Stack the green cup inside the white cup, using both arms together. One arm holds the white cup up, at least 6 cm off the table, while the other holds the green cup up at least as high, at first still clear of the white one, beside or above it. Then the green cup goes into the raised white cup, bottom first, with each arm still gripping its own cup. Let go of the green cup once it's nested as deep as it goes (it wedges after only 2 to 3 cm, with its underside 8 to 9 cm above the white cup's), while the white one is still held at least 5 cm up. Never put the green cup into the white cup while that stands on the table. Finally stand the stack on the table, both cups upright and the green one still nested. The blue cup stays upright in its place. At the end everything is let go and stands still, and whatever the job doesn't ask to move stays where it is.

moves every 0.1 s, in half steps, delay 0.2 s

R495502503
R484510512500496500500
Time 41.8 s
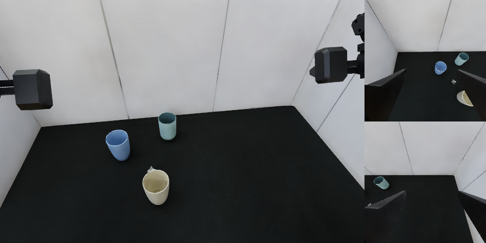C544 R583559352490564576599501512086 L421559332493565575599500510086

R468520522502490500500
R451532531502486500500
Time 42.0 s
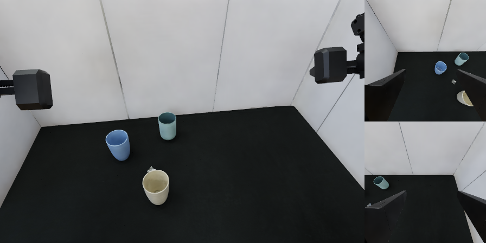C544 R582559353490564576599500513086 L421559332493565575599500510086

R432542536502482500500
R415552538504478501500
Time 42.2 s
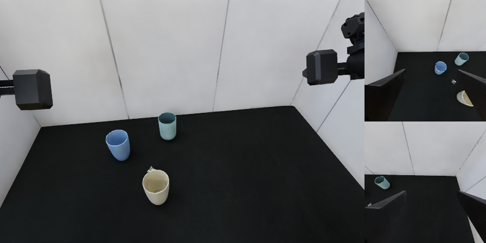C544 R578562356487563576599500517086 L421559332493565575599500510086

R402562536504476501500
R388572530504474503500
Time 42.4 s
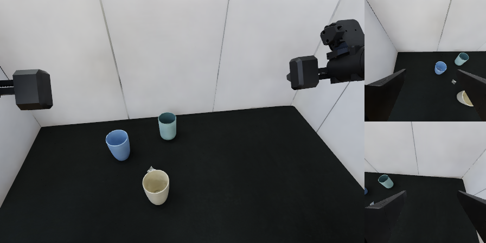C544 R570568360481563576597500524086 L421559332493565575599500510086

R378580518504472503500
R370590503504470503500
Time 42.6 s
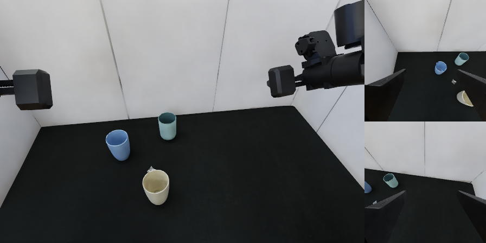C544 R559575363474562574594500533086 L421559332493565575599500510086

R366592488504468503500
R365596470504466503500
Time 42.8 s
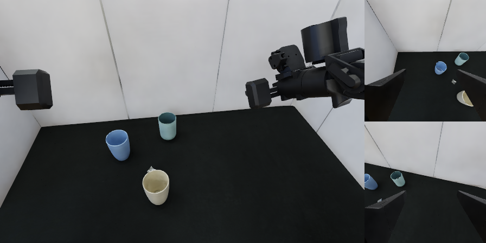C544 R546584364466560572590500543086 L421559332493565575599500510086

R368596452506466503500
R378596437506466503500
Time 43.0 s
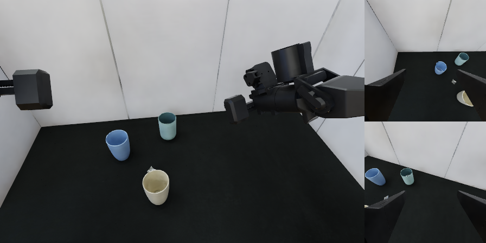C544 R533593361457559568585500553086 L421559332493565575599500510086

R386592424504466503500
R401588416504468503500
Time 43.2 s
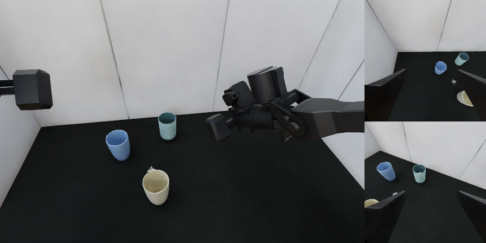C544 R520603355449557564578500563086 L421559332493565575599500510086

R413582408504470503500
R427574406503472505500
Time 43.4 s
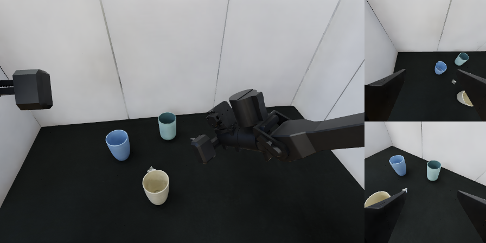C544 R510612347441556558571500571086 L421559332493565575599500510086

R443562410503474505500
R458554419502478502500
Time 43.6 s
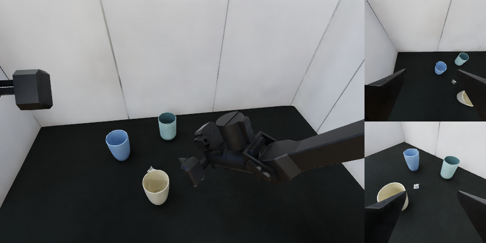C544 R502620337435555553563500578086 L421559332493565575599500510086

R467544426502482502500
R477534440502484502500
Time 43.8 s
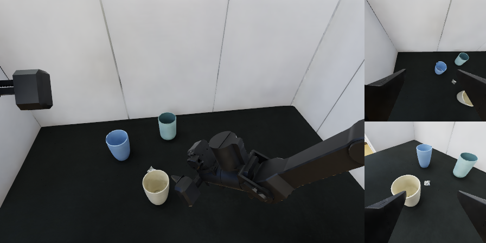C544 R498625329431554548557500582086 L421559332493565575599500510086

R485524455500488502500
R492512474500494502500
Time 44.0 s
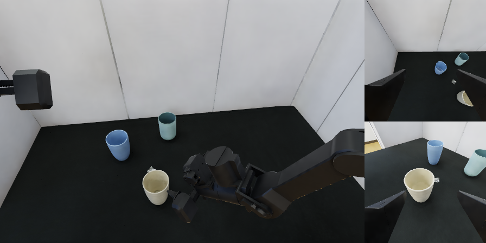C544 R495629322427553544552500586086 L421559332493565575599500510086

R496504487
hold
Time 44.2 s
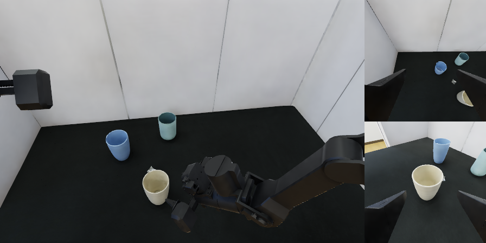C544 R494631319426553542549500587086 L421559332493565575599500510086

hold
hold
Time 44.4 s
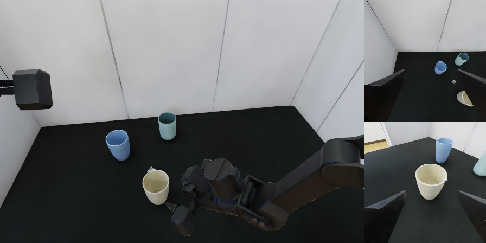C544 R494631319426552542549500587086 L421559332493565575599500510086

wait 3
L503502507
L509506524500504500500
L517516551500506500500
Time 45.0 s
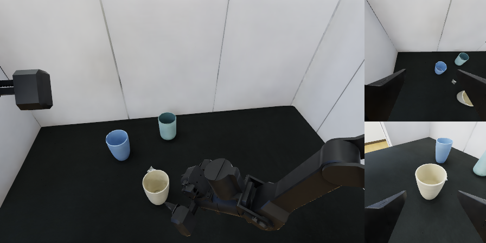C544 R494631319426552542549500587086 L421559332493565575600499510086

L529524575500510500500
L542538595500514500500
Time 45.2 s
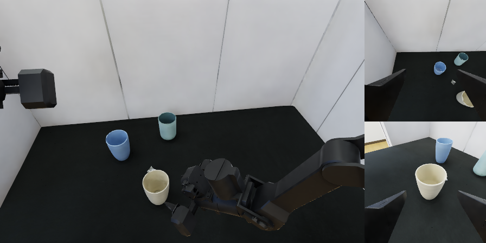C544 R494631319426552542549500587086 L422561337494566575600499508086

L555550607502516500500
L566566615502518500500
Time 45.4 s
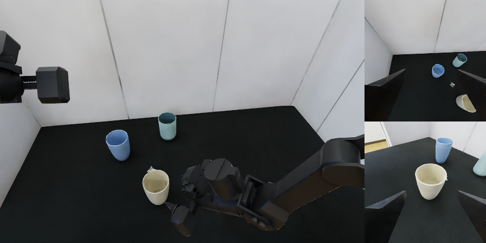C544 R494631319426552542549500587086 L426565346498566575600499503086

L579580619500518502500
L594594615500520502500
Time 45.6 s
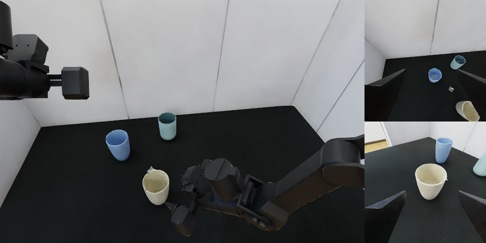C544 R494631319426552542549500587086 L433571357503565576600499497086

L604608605500520500500
L610616591502520500500
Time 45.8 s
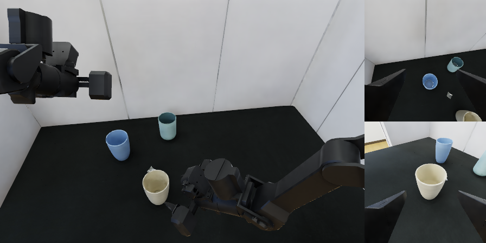C544 R494631319426552542549500587086 L442581369508566575600500490086

L612620576502520500500
L608624559500518500500
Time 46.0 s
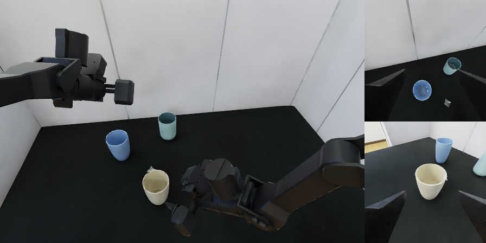C544 R494631319426552542549500587086 L453593378513566574599500483086

L599618543500516500500
L589606528502514500500
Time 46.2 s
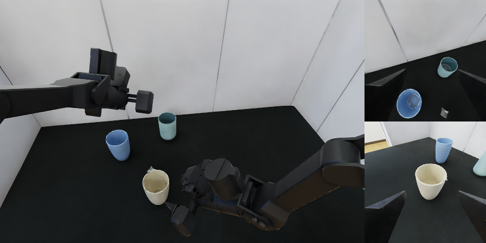C544 R494631319426552542549500587086 L465606384518566573597500476086

L572590517502512500500
L553566510500508500500
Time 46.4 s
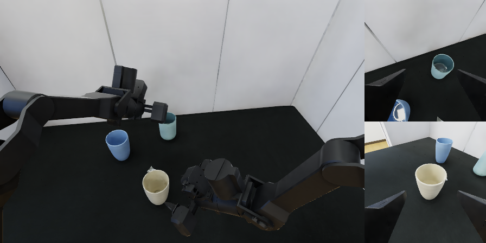C544 R494631319426552542549500587086 L474618386522566572596500471086

L529538506500504500500
L512516502
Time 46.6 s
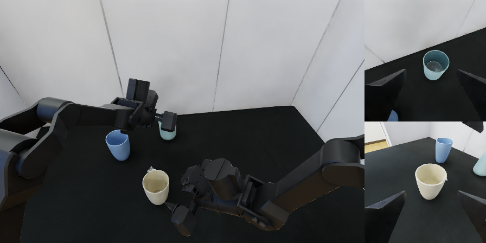C544 R494631319426552542549500587086 L479626387524566571595500468086

hold
hold
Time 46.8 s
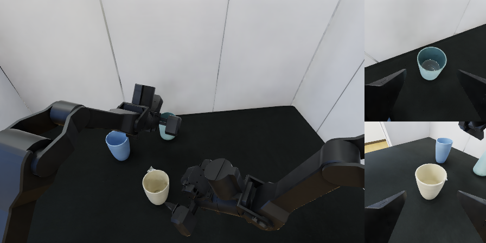C544 R494631319426552542549500587086 L481628387525566571594500467086

hold
hold
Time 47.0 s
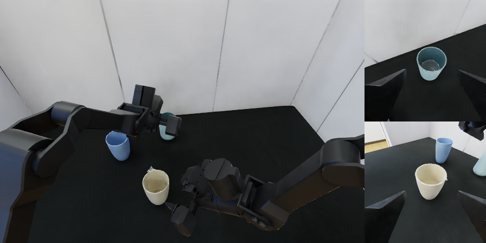C544 R494631319426552542549500587086 L481628387525566571595500468086

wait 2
R495510503504500503500 L503504505
R491522507505500507500 L506508511
R489522508504500511500 L504512511
R487520508506500511500 L504514511
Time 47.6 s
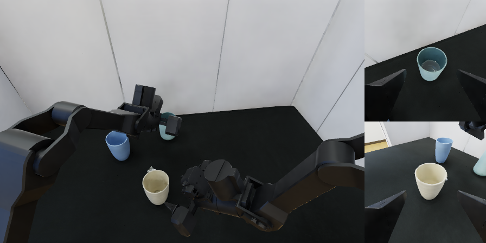C544 R493633319425550543549500587086 L481628388524565572595500468086

R487522508506500511500 L504514513
R489522508507500509500 L504512511
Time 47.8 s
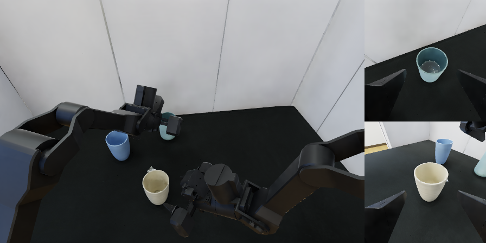C544 R492635320423547544549500587086 L481630389524566572595500468086

R486520510504500511500 L504512511
R484520510506500511500 L506514511
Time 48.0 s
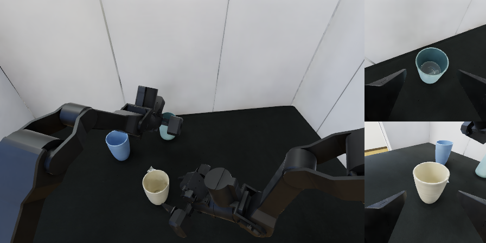C544 R491637321421543545549500587086 L482631390524565572595500468086

R487520508504500511500 L504512513
R487520508504500511500 L504512511
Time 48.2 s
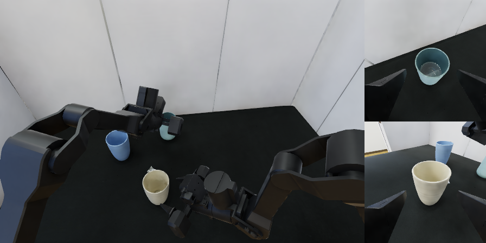C544 R489640322420539545549500587086 L483632392524565572595500468086

R484520512506500511500 L506512511
R482516509506500511500 L506512511
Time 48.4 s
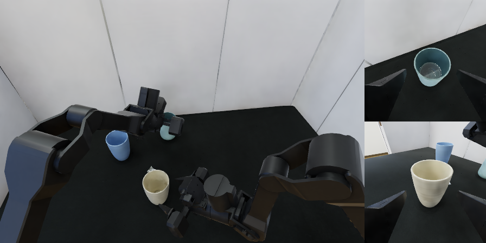C544 R488642323419536546549500587086 L483633393524565572595500468086

R482516511506500511500 L504510513
R482518511504500511500 L506512511
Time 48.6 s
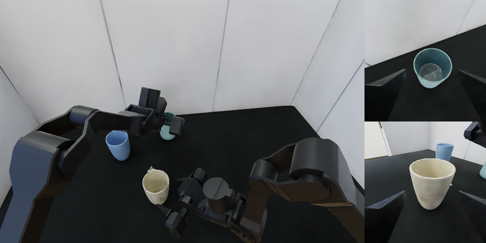C544 R486644324417531547549501587086 L484635394524565572595500468086

R482516511505500509500 L506510511
R482514511503500505500 L506512511
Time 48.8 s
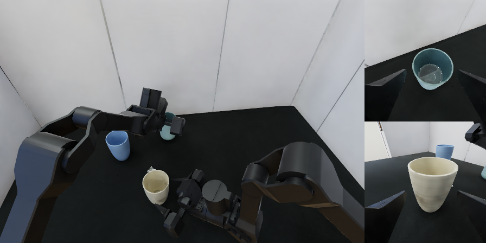C544 R485645325416527547549501587086 L484635395524565572595500468086

R480514513 L506510513
R478512511502500502500 L504510513
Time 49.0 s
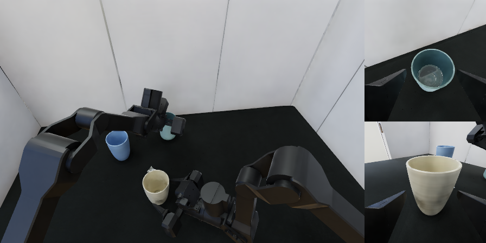C544 R483647326416525547549501587086 L485637396524565572595500468086

R480512511 L504512515502500500500
R482510511 L504514515
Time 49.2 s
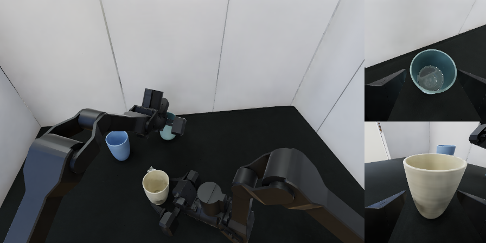C544 R481648327416525548549501587086 L485638397524566572595500468086

R484504510 L504512513
R489504506 L503508509
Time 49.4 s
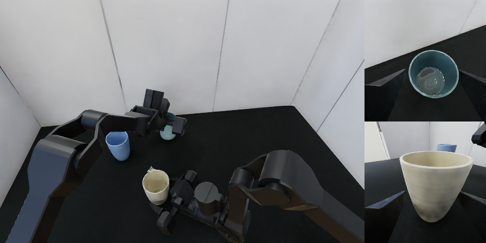C544 R479649328415524548549501587086 L485639399524565572595500468086

R495502503500500500470 L501504504500500500470
R500502502500500500470 L502502500500502500470
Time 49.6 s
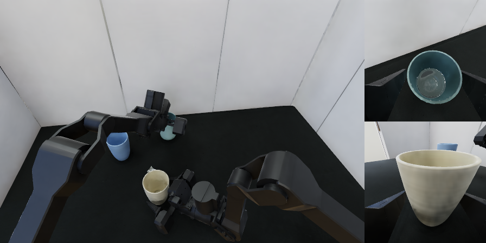C544 R478650329416524548549501587086 L486640400524565572595500468086

R500500500500500500482 L498502500500500500484
R500500500500500500490 L500502500500500500492
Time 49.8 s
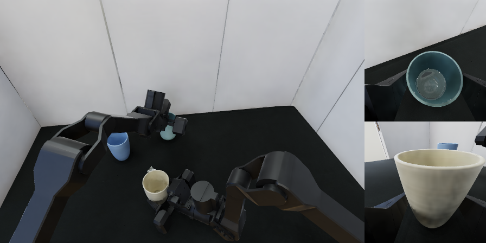C544 R478650329415524548549501587066 L486640400524565572595500468065

R500500500500500500490 L500500500500500500492
R500500502500500500490 L500502498498500500492
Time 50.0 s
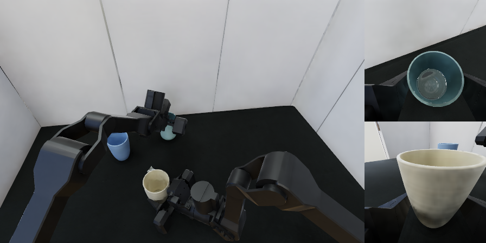C544 R478650329415524548549501587066 L486640400524565572595500468065

R501490506 L500488500
R502482514500502500490 L500476500
R500478514 L500470498
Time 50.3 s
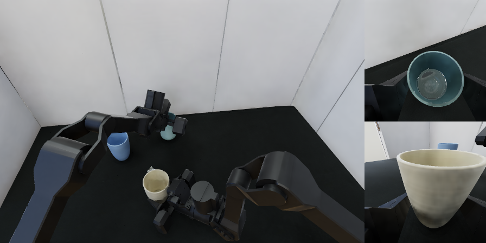C544 R478650329416525548549501587066 L486640400524565572595500468065

R501480520500504502490 L500466500
R500484526500506500490 L500466500
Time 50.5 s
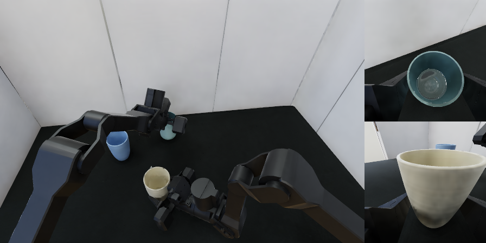C544 R478648331416525549550501586066 L486637400524566571595500468065

R500490528 L500470500
R500488528502504502490 L500468500
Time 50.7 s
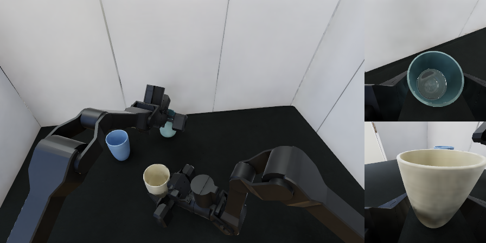C544 R478647333417525550551501586066 L486635400524566571595500468065

R502492529 L500464500
R500494528 L498466500
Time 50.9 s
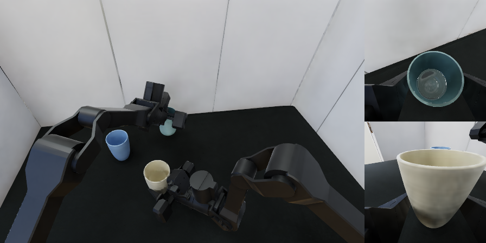C544 R479646336418525551553501585066 L486632400524566571595500468065

R500494528500502500490 L498468500
R499494530 L500466498
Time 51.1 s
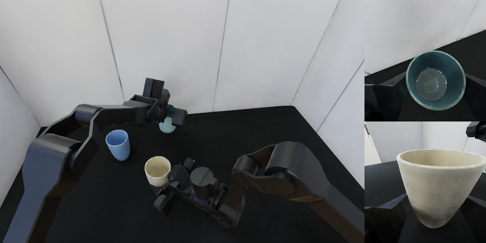C544 R478645339418524552553501585066 L486629400524566571595500468065

R500496528500504500490 L500468498
R500494528 L500468498
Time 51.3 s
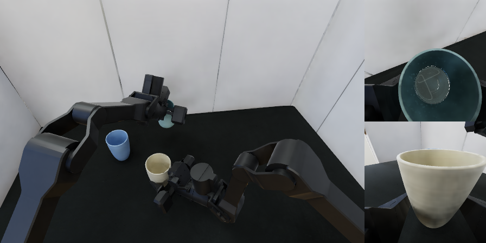C544 R479645342419525553554501584066 L485626400524566571595500468065

R500494528502504502490 L498466500
R500496528 L498468498
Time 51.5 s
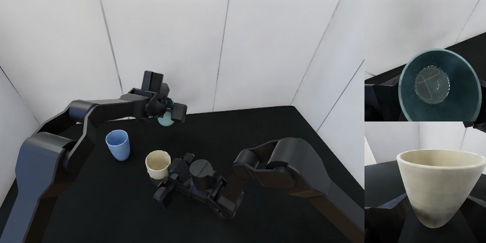C544 R479645345419524553555501583066 L485623400524566572595500468065

R499494530 L498466498
R501496531500502500490 L501466496
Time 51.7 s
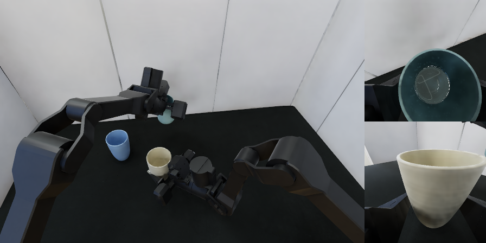C544 R479645348420524555557501582066 L485620399524566572595500468065

R500494528 L498466498
R500494528500502500490 L497470495
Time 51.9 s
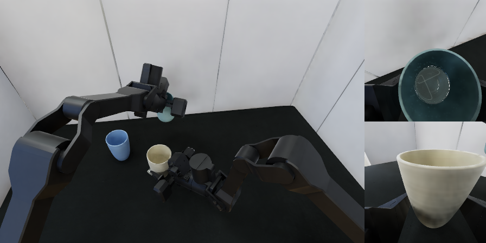C544 R479644351420524555557501582066 L485617399524566571595500468065

R502496529500504500490 L497470493
R500496528 L499470494
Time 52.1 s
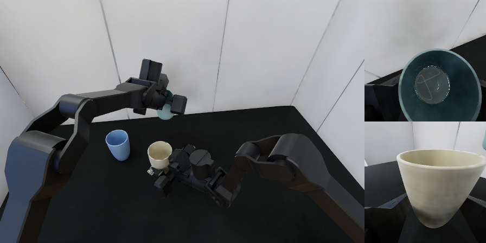C544 R479644353420524556557501582066 L485614399524566572595500468065

R500496528 L497472491
R500492528500502500490 L498470490
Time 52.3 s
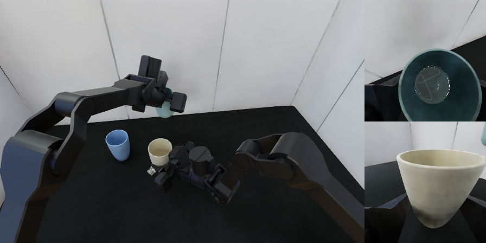C544 R479644356421524557559501581066 L485611398524566572595500468065

R500492528 L498472488
R500492528500502500490 L498472486
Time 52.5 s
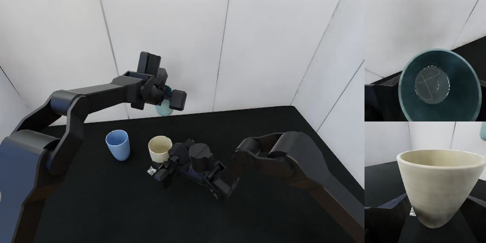C544 R479643359422524557559501581066 L485609398524565572595500468065

R500488528 L498472484
R500488526502502500490 L496476483
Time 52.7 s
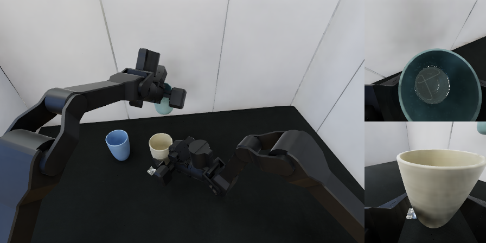C544 R479643362422524558560501580066 L484606396524565572595500468065

R502490527 L497478481500502500490
R500486526500502500490 L499478478
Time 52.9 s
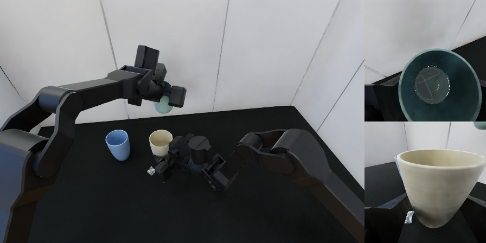C544 R480642365422524558560501580066 L484603395524565572595500468065

R500486526 L499476478
R500482526 L499478478
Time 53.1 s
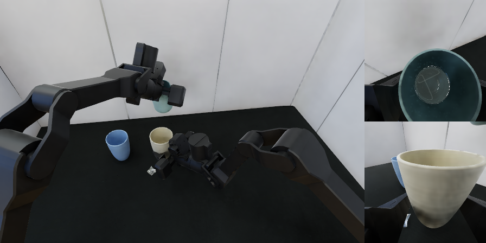C544 R480641367423525559561501579066 L484601393524565572595500467064

R498480524502502502490 L497478477
R499480522 L499480478500502500490
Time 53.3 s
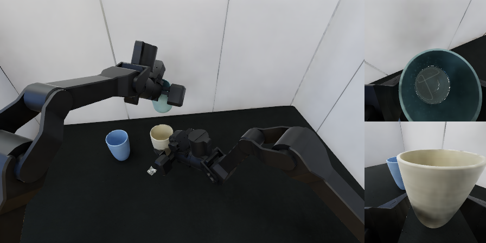C544 R480640370423525559561501579066 L484599391525565571594500467064

R499478522 L500482476
R501478520 L500482476
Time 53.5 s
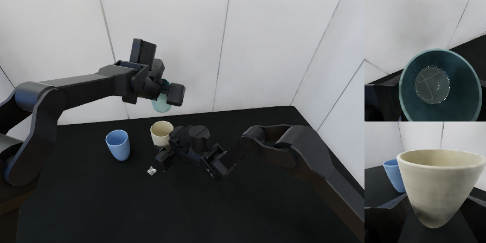C544 R480638372424524560562501579066 L484597388525565571594500467064

R501474520 L497482477
R500472516 L499478478
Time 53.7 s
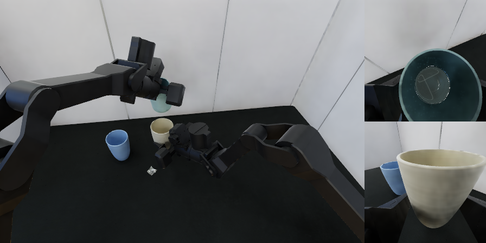C544 R480636375424524560562501578066 L484595386525565571594500466064

R498470514 L500480476500502500490
R500472512 L498482475
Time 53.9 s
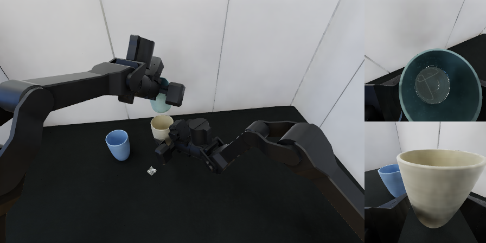C544 R480634376424524560562501578066 L483594384526565571594500466064

R499482508 L498490486
R498490502 L501494494
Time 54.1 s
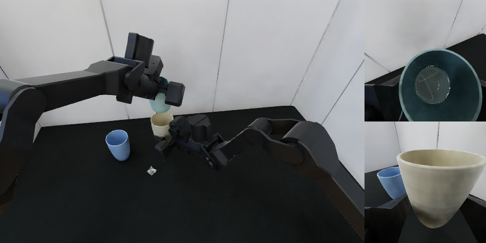C544 R480632378424524560562501578066 L483592382526566571594500465064

hold
hold
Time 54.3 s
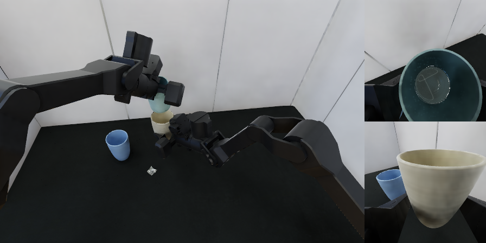C544 R480631378424524560562501578066 L483592381526566571594500465064

hold
R498496500
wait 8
L498502502500500500504
L500498502500500500490
L502500500500502500493
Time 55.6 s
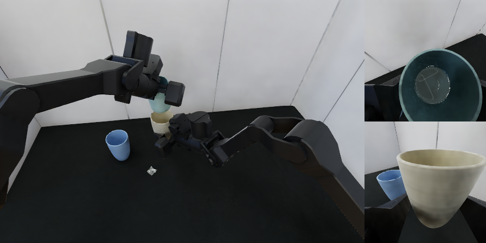C544 R480631378424524560562501578066 L484591381526565571594500465064

L500500500500500500493
L500502500500500500493
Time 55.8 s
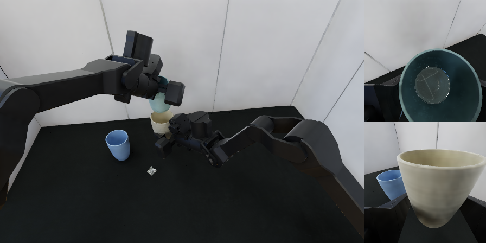C544 R480631378424524560562501578066 L484591381526565571594500465064

hold
hold
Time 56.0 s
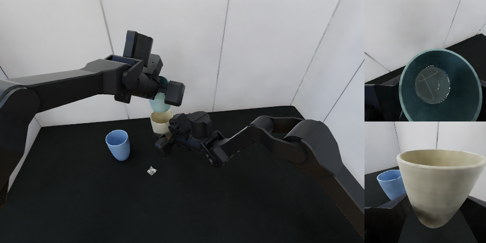C544 R480631378424524560562501578066 L484591381526565571594500465064

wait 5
R502498500500506500490 L498502502494486501490
R500496500500510500490 L495504505488474502490
R500494502500510500490 L497506506488472502490
R500498500500506500490 L495510503490478500490
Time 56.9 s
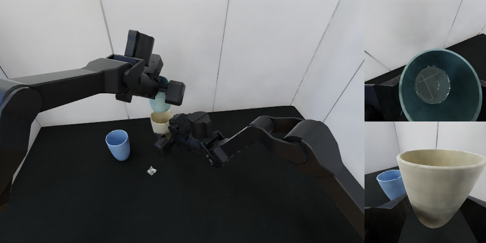C544 R480630378426524562564501577066 L483592382520568570596500473064

R502502502500506500490 L498508502492482499490
R500500500500506500490 L498508502492484499490
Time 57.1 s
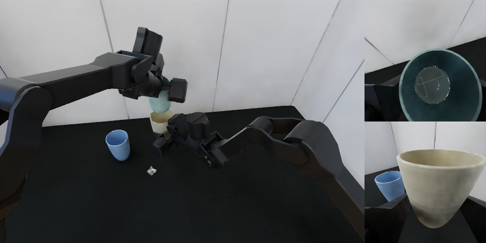C544 R480630378427524564566501575066 L483593382514571569598500480064

R502500500500506500490 L498506502492484499490
R500502500500506500490 L498508502492484501490
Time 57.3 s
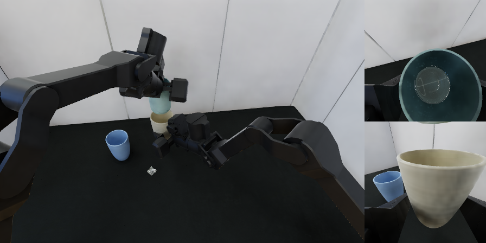C544 R480630378428524565568501574066 L482594382510573568599499486064

R502504502500506500490 L500508502492484499490
R500504502500506500490 L498508502494484499490
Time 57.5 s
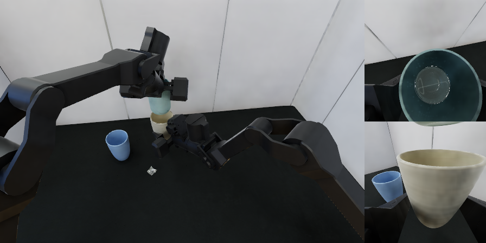C544 R480630378429524567569500573066 L482594382506575566600499492064

L498508502492482499490
L498508502492482499490
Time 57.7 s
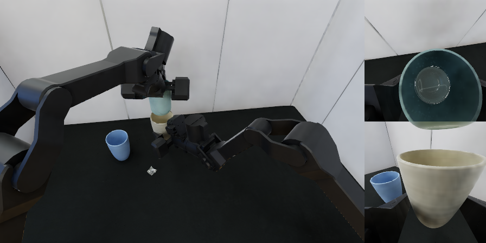C544 R480631378431524568570500571066 L482596382503576564600499497064

L498508502492482497490
L498508502492484499490
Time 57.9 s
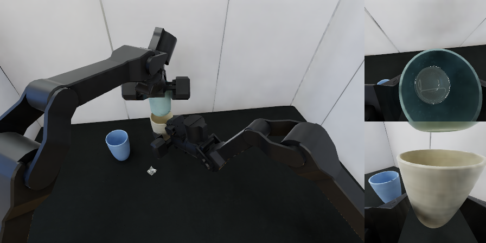C544 R480631378431524568571500571066 L482596382498578562600499504064

L498504502496490499490
hold
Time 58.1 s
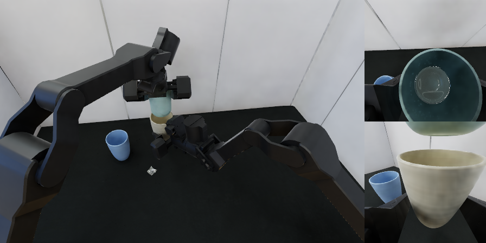C544 R480631378431524568571500571066 L481597382495580560600498510064

hold
hold
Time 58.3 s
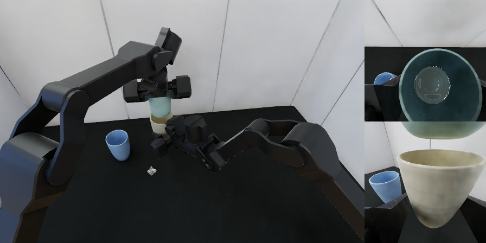C544 R480631378431524568571500571066 L481598382494580559599498512064

hold
hold
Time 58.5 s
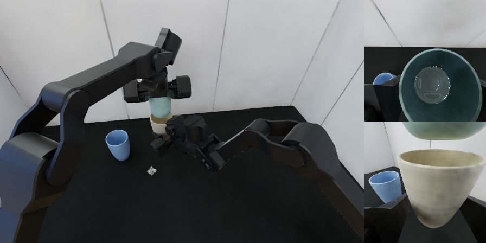C544 R480631378431524568571500571066 L481598382494580559599498512064

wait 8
L500504498502500500490
L503510496506500501490
L503516496
L502516500
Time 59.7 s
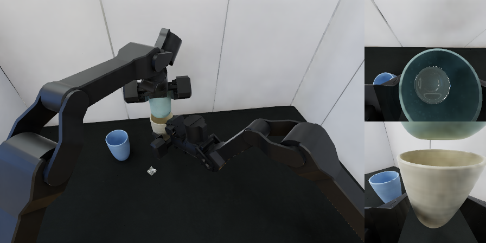C544 R480631378431524568571500571066 L481598382494579561599498511064

L502516500
L500514500
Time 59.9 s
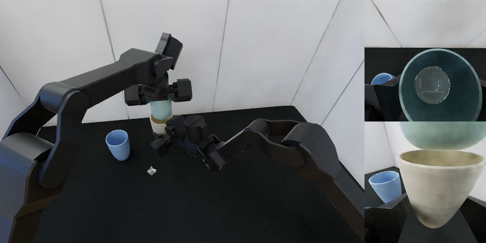C544 R480631378431524568571500571066 L482600382494579561599499511064

L500514500
L500512500
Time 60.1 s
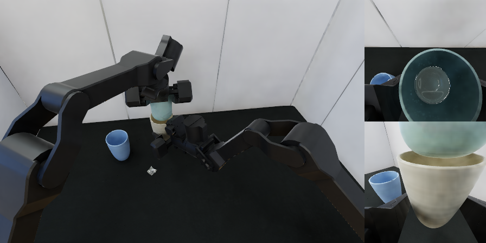C544 R480631378431524568571500571066 L482602382494579561599498511064

L500510500
L500508500
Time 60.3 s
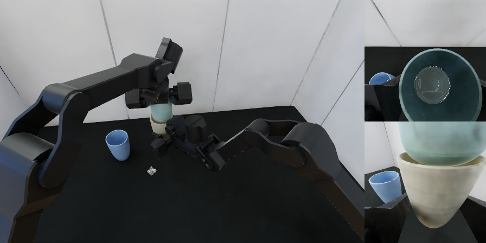C544 R480631378431524568571500571066 L482602382494579562599498511064

L500510500
L500510500
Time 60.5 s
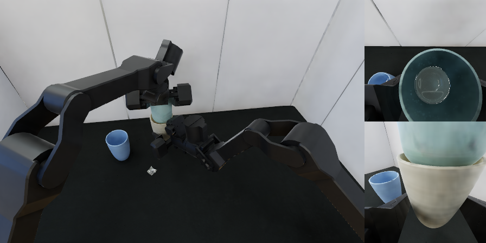C544 R480631378431524569571500571066 L482603382494579561599498511064

L502510500
L500512500
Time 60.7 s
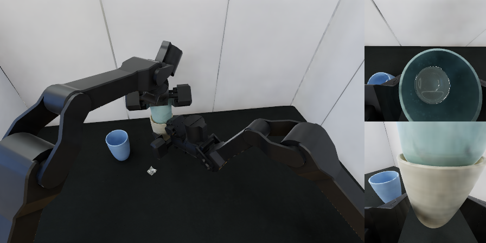C544 R480631378431524569571500571066 L481604382494579562599498511064

L500510502
L502512500
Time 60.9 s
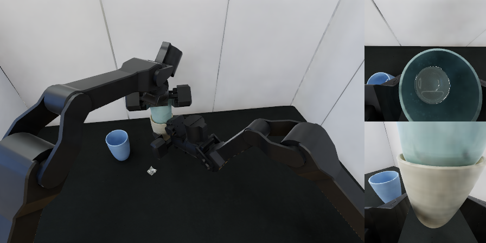C544 R480631378431524569571500571066 L481605382494578562599498512064

L502514498
L502514498
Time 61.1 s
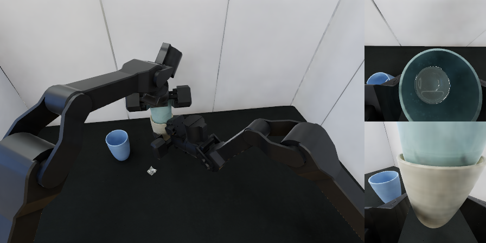C544 R480631378431524569571500571066 L481605382494578562599498512064

L502510498
L502506500
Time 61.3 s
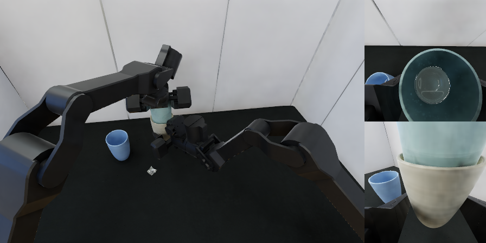C544 R480631378431524569571500571066 L481606382494578562599498512064

L502506498
hold
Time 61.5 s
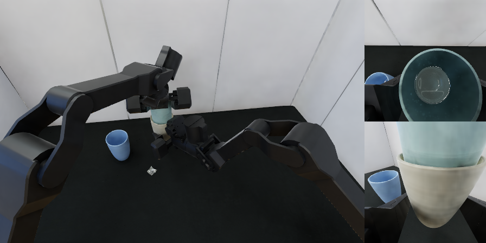C544 R480631378431524569571500571066 L481607382494578562599498512064

L500506498
L500504500
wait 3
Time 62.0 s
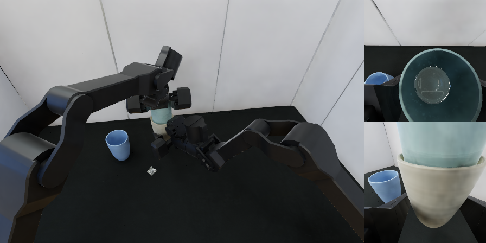C544 R481631378431525569571500571066 L481607382494578562599498512064

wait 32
L500502500500500500523
L500502500500500500523
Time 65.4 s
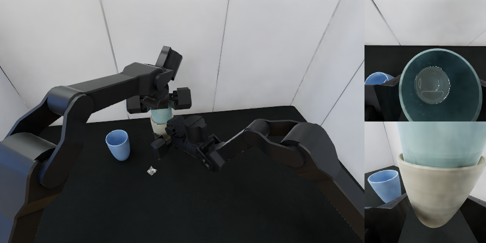C544 R480631378431525569571500571066 L481607382494578562599498512064

L498500500500500502517
hold
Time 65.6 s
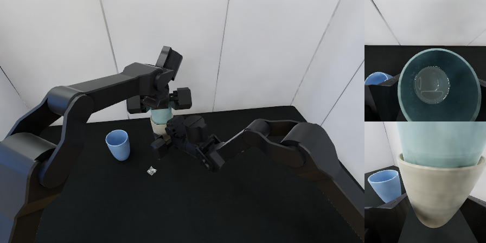C544 R480631378431525569571500571066 L482607382494578562599498511088

hold
hold
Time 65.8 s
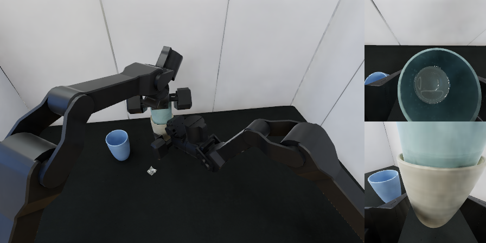C544 R480631378431525569571500571066 L482607382494579562599499511086

hold
hold
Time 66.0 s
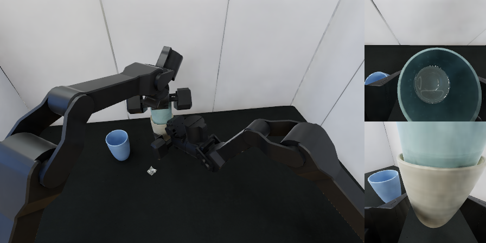C544 R480631378431525569571500571066 L482607382494579562599499511086

R500510500 L501490492
R502522500 L502482484
R502528500 L501478482
R500532498 L501476482
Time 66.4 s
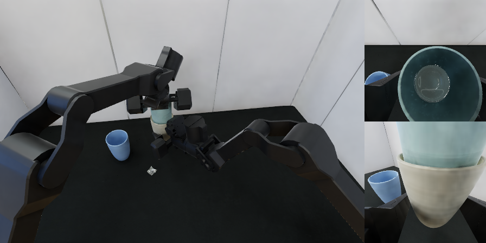C544 R480632379431523569571500571066 L482606380494579561599500511086

R500532500 L499472482
R498530500 L501474482
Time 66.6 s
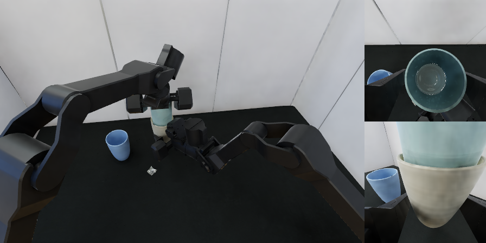C544 R480635378431524569571500571066 L482604379494579561599500511086

R500534498 L501474482
R502536498 L501474482
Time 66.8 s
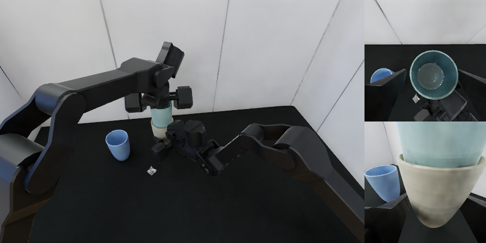C544 R480637379431524569571500571066 L482601377494579561599500511086

R500534498 L501476482
R502534500 L501486490
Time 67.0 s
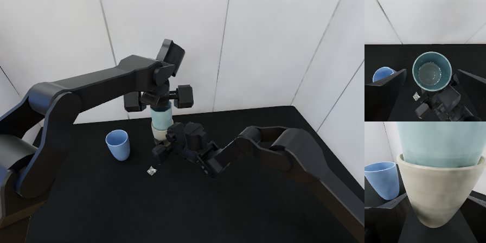C544 R480640378431524569571500571066 L482599375494579561599500511086

R502534500 L501494496
R500532498
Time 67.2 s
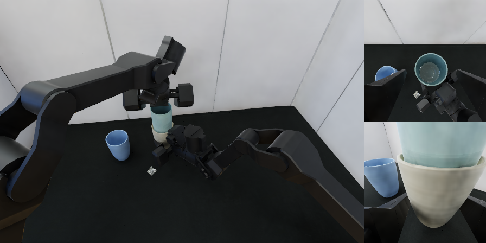C544 R480643379431524569571500571066 L483597374494579561599500511086

R500530498 L498496500
R502528500
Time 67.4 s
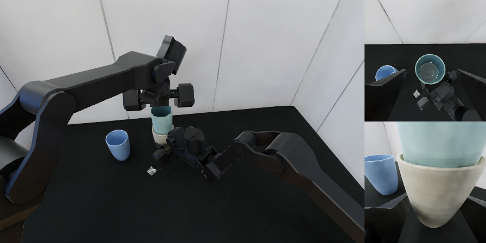C544 R480646378431524569571500571066 L483598374494579561599500511086

R500524498 L500496502
R500520498
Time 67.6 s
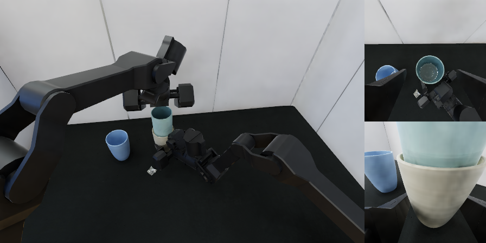C544 R480648379431524569571500571066 L482598374494579561599500511086

R502514500
R502512498
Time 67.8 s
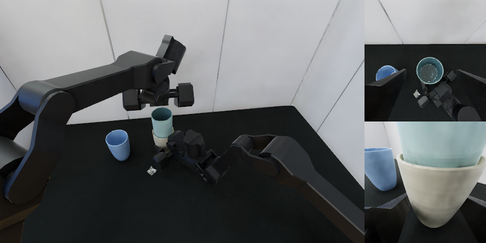C544 R480649378431524569571500571066 L482597374494578562599499511086

R500508498498500500521
R502508498498500500521
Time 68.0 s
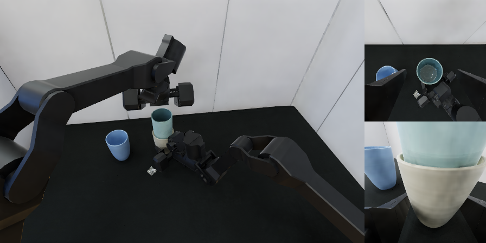C544 R480650379431524569571500571066 L482597374494578562599499511086

R500506498500500500515
R502508498
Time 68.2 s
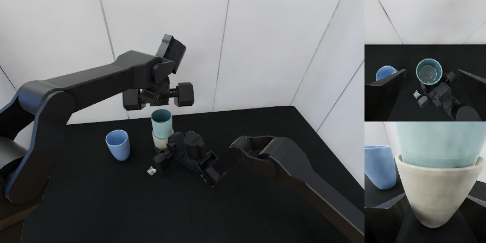C544 R480650379431523569571501571089 L482597374494578562599499511086

R502508498
R501508496
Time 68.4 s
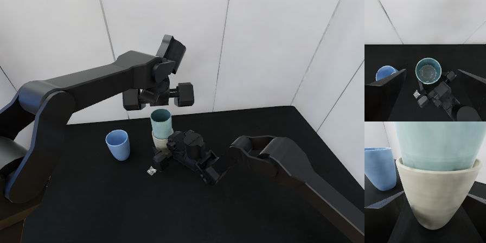C544 R480649379431523569571501571086 L482597374494579562599499511086

R502506498
R507496491
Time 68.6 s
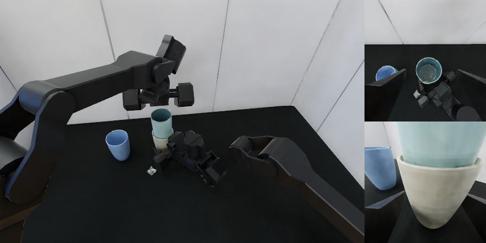C544 R480650378431523569571501571086 L482597374494579562599499511086

R514486486
R517484484
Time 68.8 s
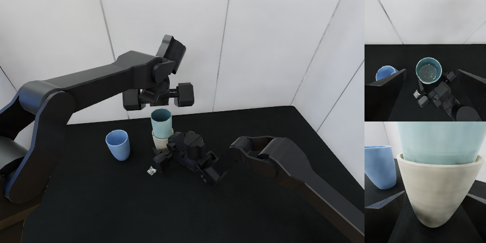C544 R481650378431524569571501571086 L482597374494579562599499511086

R516482486
R516486486
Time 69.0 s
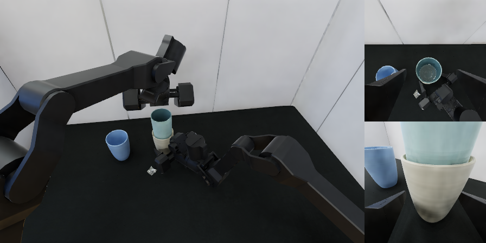C544 R482648376431523569571501571086 L482597374494579562599499511086

R512488486
R510488487
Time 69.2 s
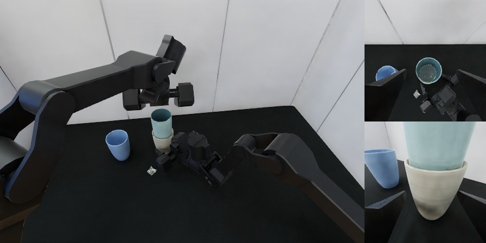C544 R484647374431523569571501571086 L482597374494579562599499511086

R512488490
R509490491
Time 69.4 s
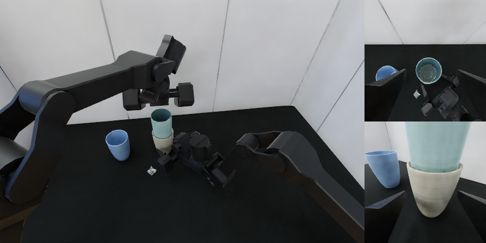C544 R485646374431523569571501571086 L482597374494579562599499511086

R507490491
R507492491
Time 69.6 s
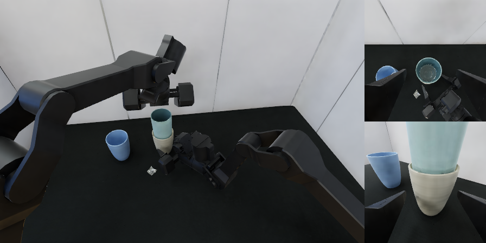C544 R486645373431523569571501571086 L482597374494579562599499511086

R507494491
R507492495
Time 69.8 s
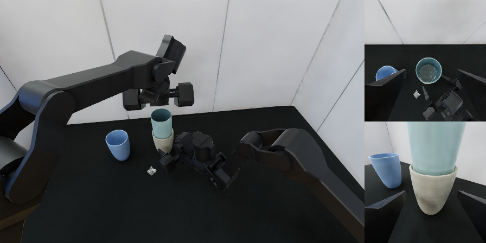C544 R487644372431523569571501571086 L482597374494579562599499511086

R505494495
R503494494
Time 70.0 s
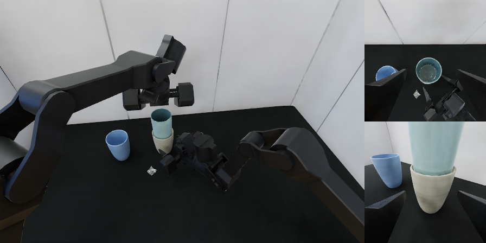C544 R487643371431523569571501571086 L482597374494579562599499511086

R505494495
R505494495
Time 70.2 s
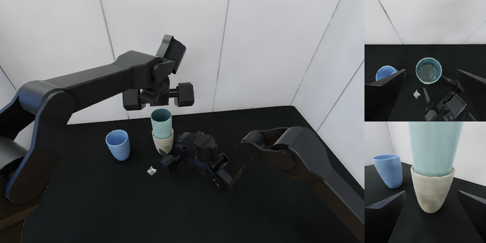C544 R488643371431523569571501571086 L482597374494579562599499511086

R505496495
R505494495
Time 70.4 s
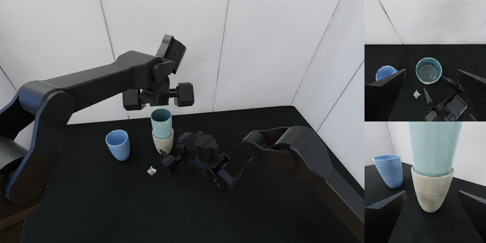C544 R488642370431523569571501571086 L482597374494579562599499511086

R507496495
R505494495
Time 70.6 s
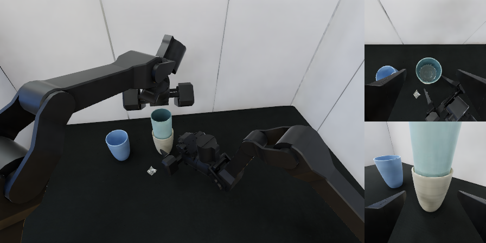C544 R489642370431523569571501571086 L482597374494579562599499511086

R505494493
R507494495
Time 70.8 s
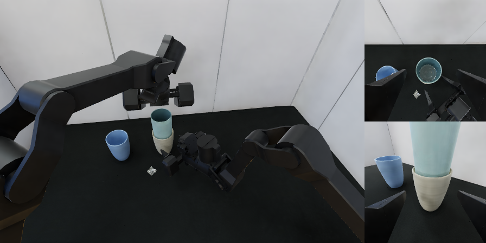C544 R489641369431523569571501571086 L482597374494579562599499511086

R505496497
hold
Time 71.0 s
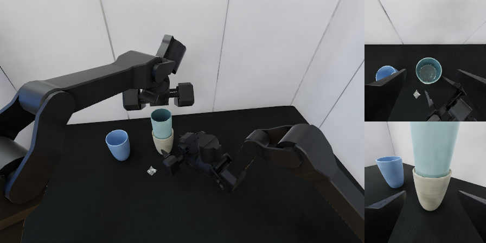C544 R490640368431523569571501571086 L482597374494579562599499511086

hold
hold
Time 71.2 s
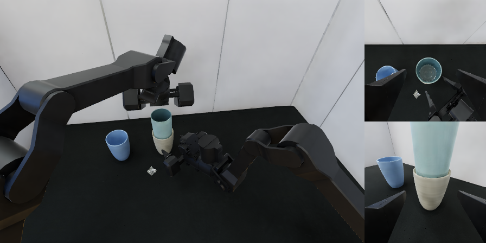C544 R490640368431523569571501571086 L482597374494579562599499511086

hold
hold
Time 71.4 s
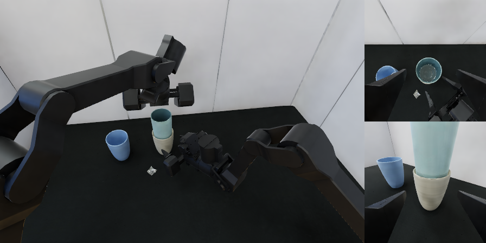C544 R490640368431523569571501571086 L482597374494579562599499511086

hold
hold
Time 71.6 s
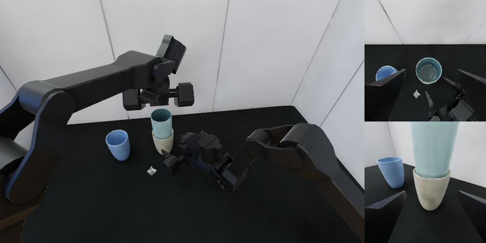C544 R490640368431523569571501571086 L482597374494579562599499511086

hold
hold
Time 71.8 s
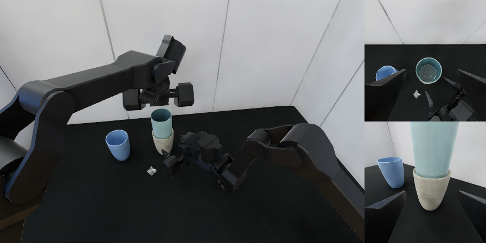C544 R490640368431523569571501571086 L482597374494579562599499511086

hold
hold
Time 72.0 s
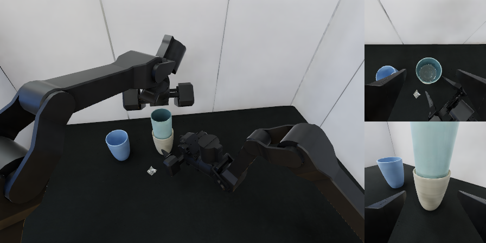C544 R490640368431523569571501571086 L482597374494579562599499511086

hold
hold
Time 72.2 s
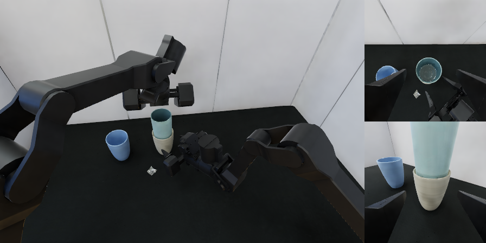C544 R490640368431523569571501571086 L482597374494579562599499511086

hold
hold
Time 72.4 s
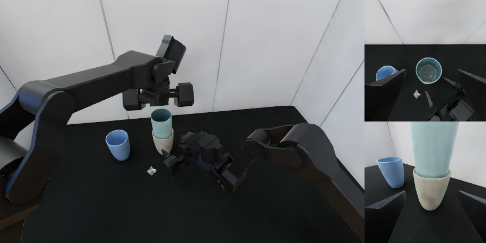C544 R490640368431523569571501571086 L482597374494579562599499511086

done
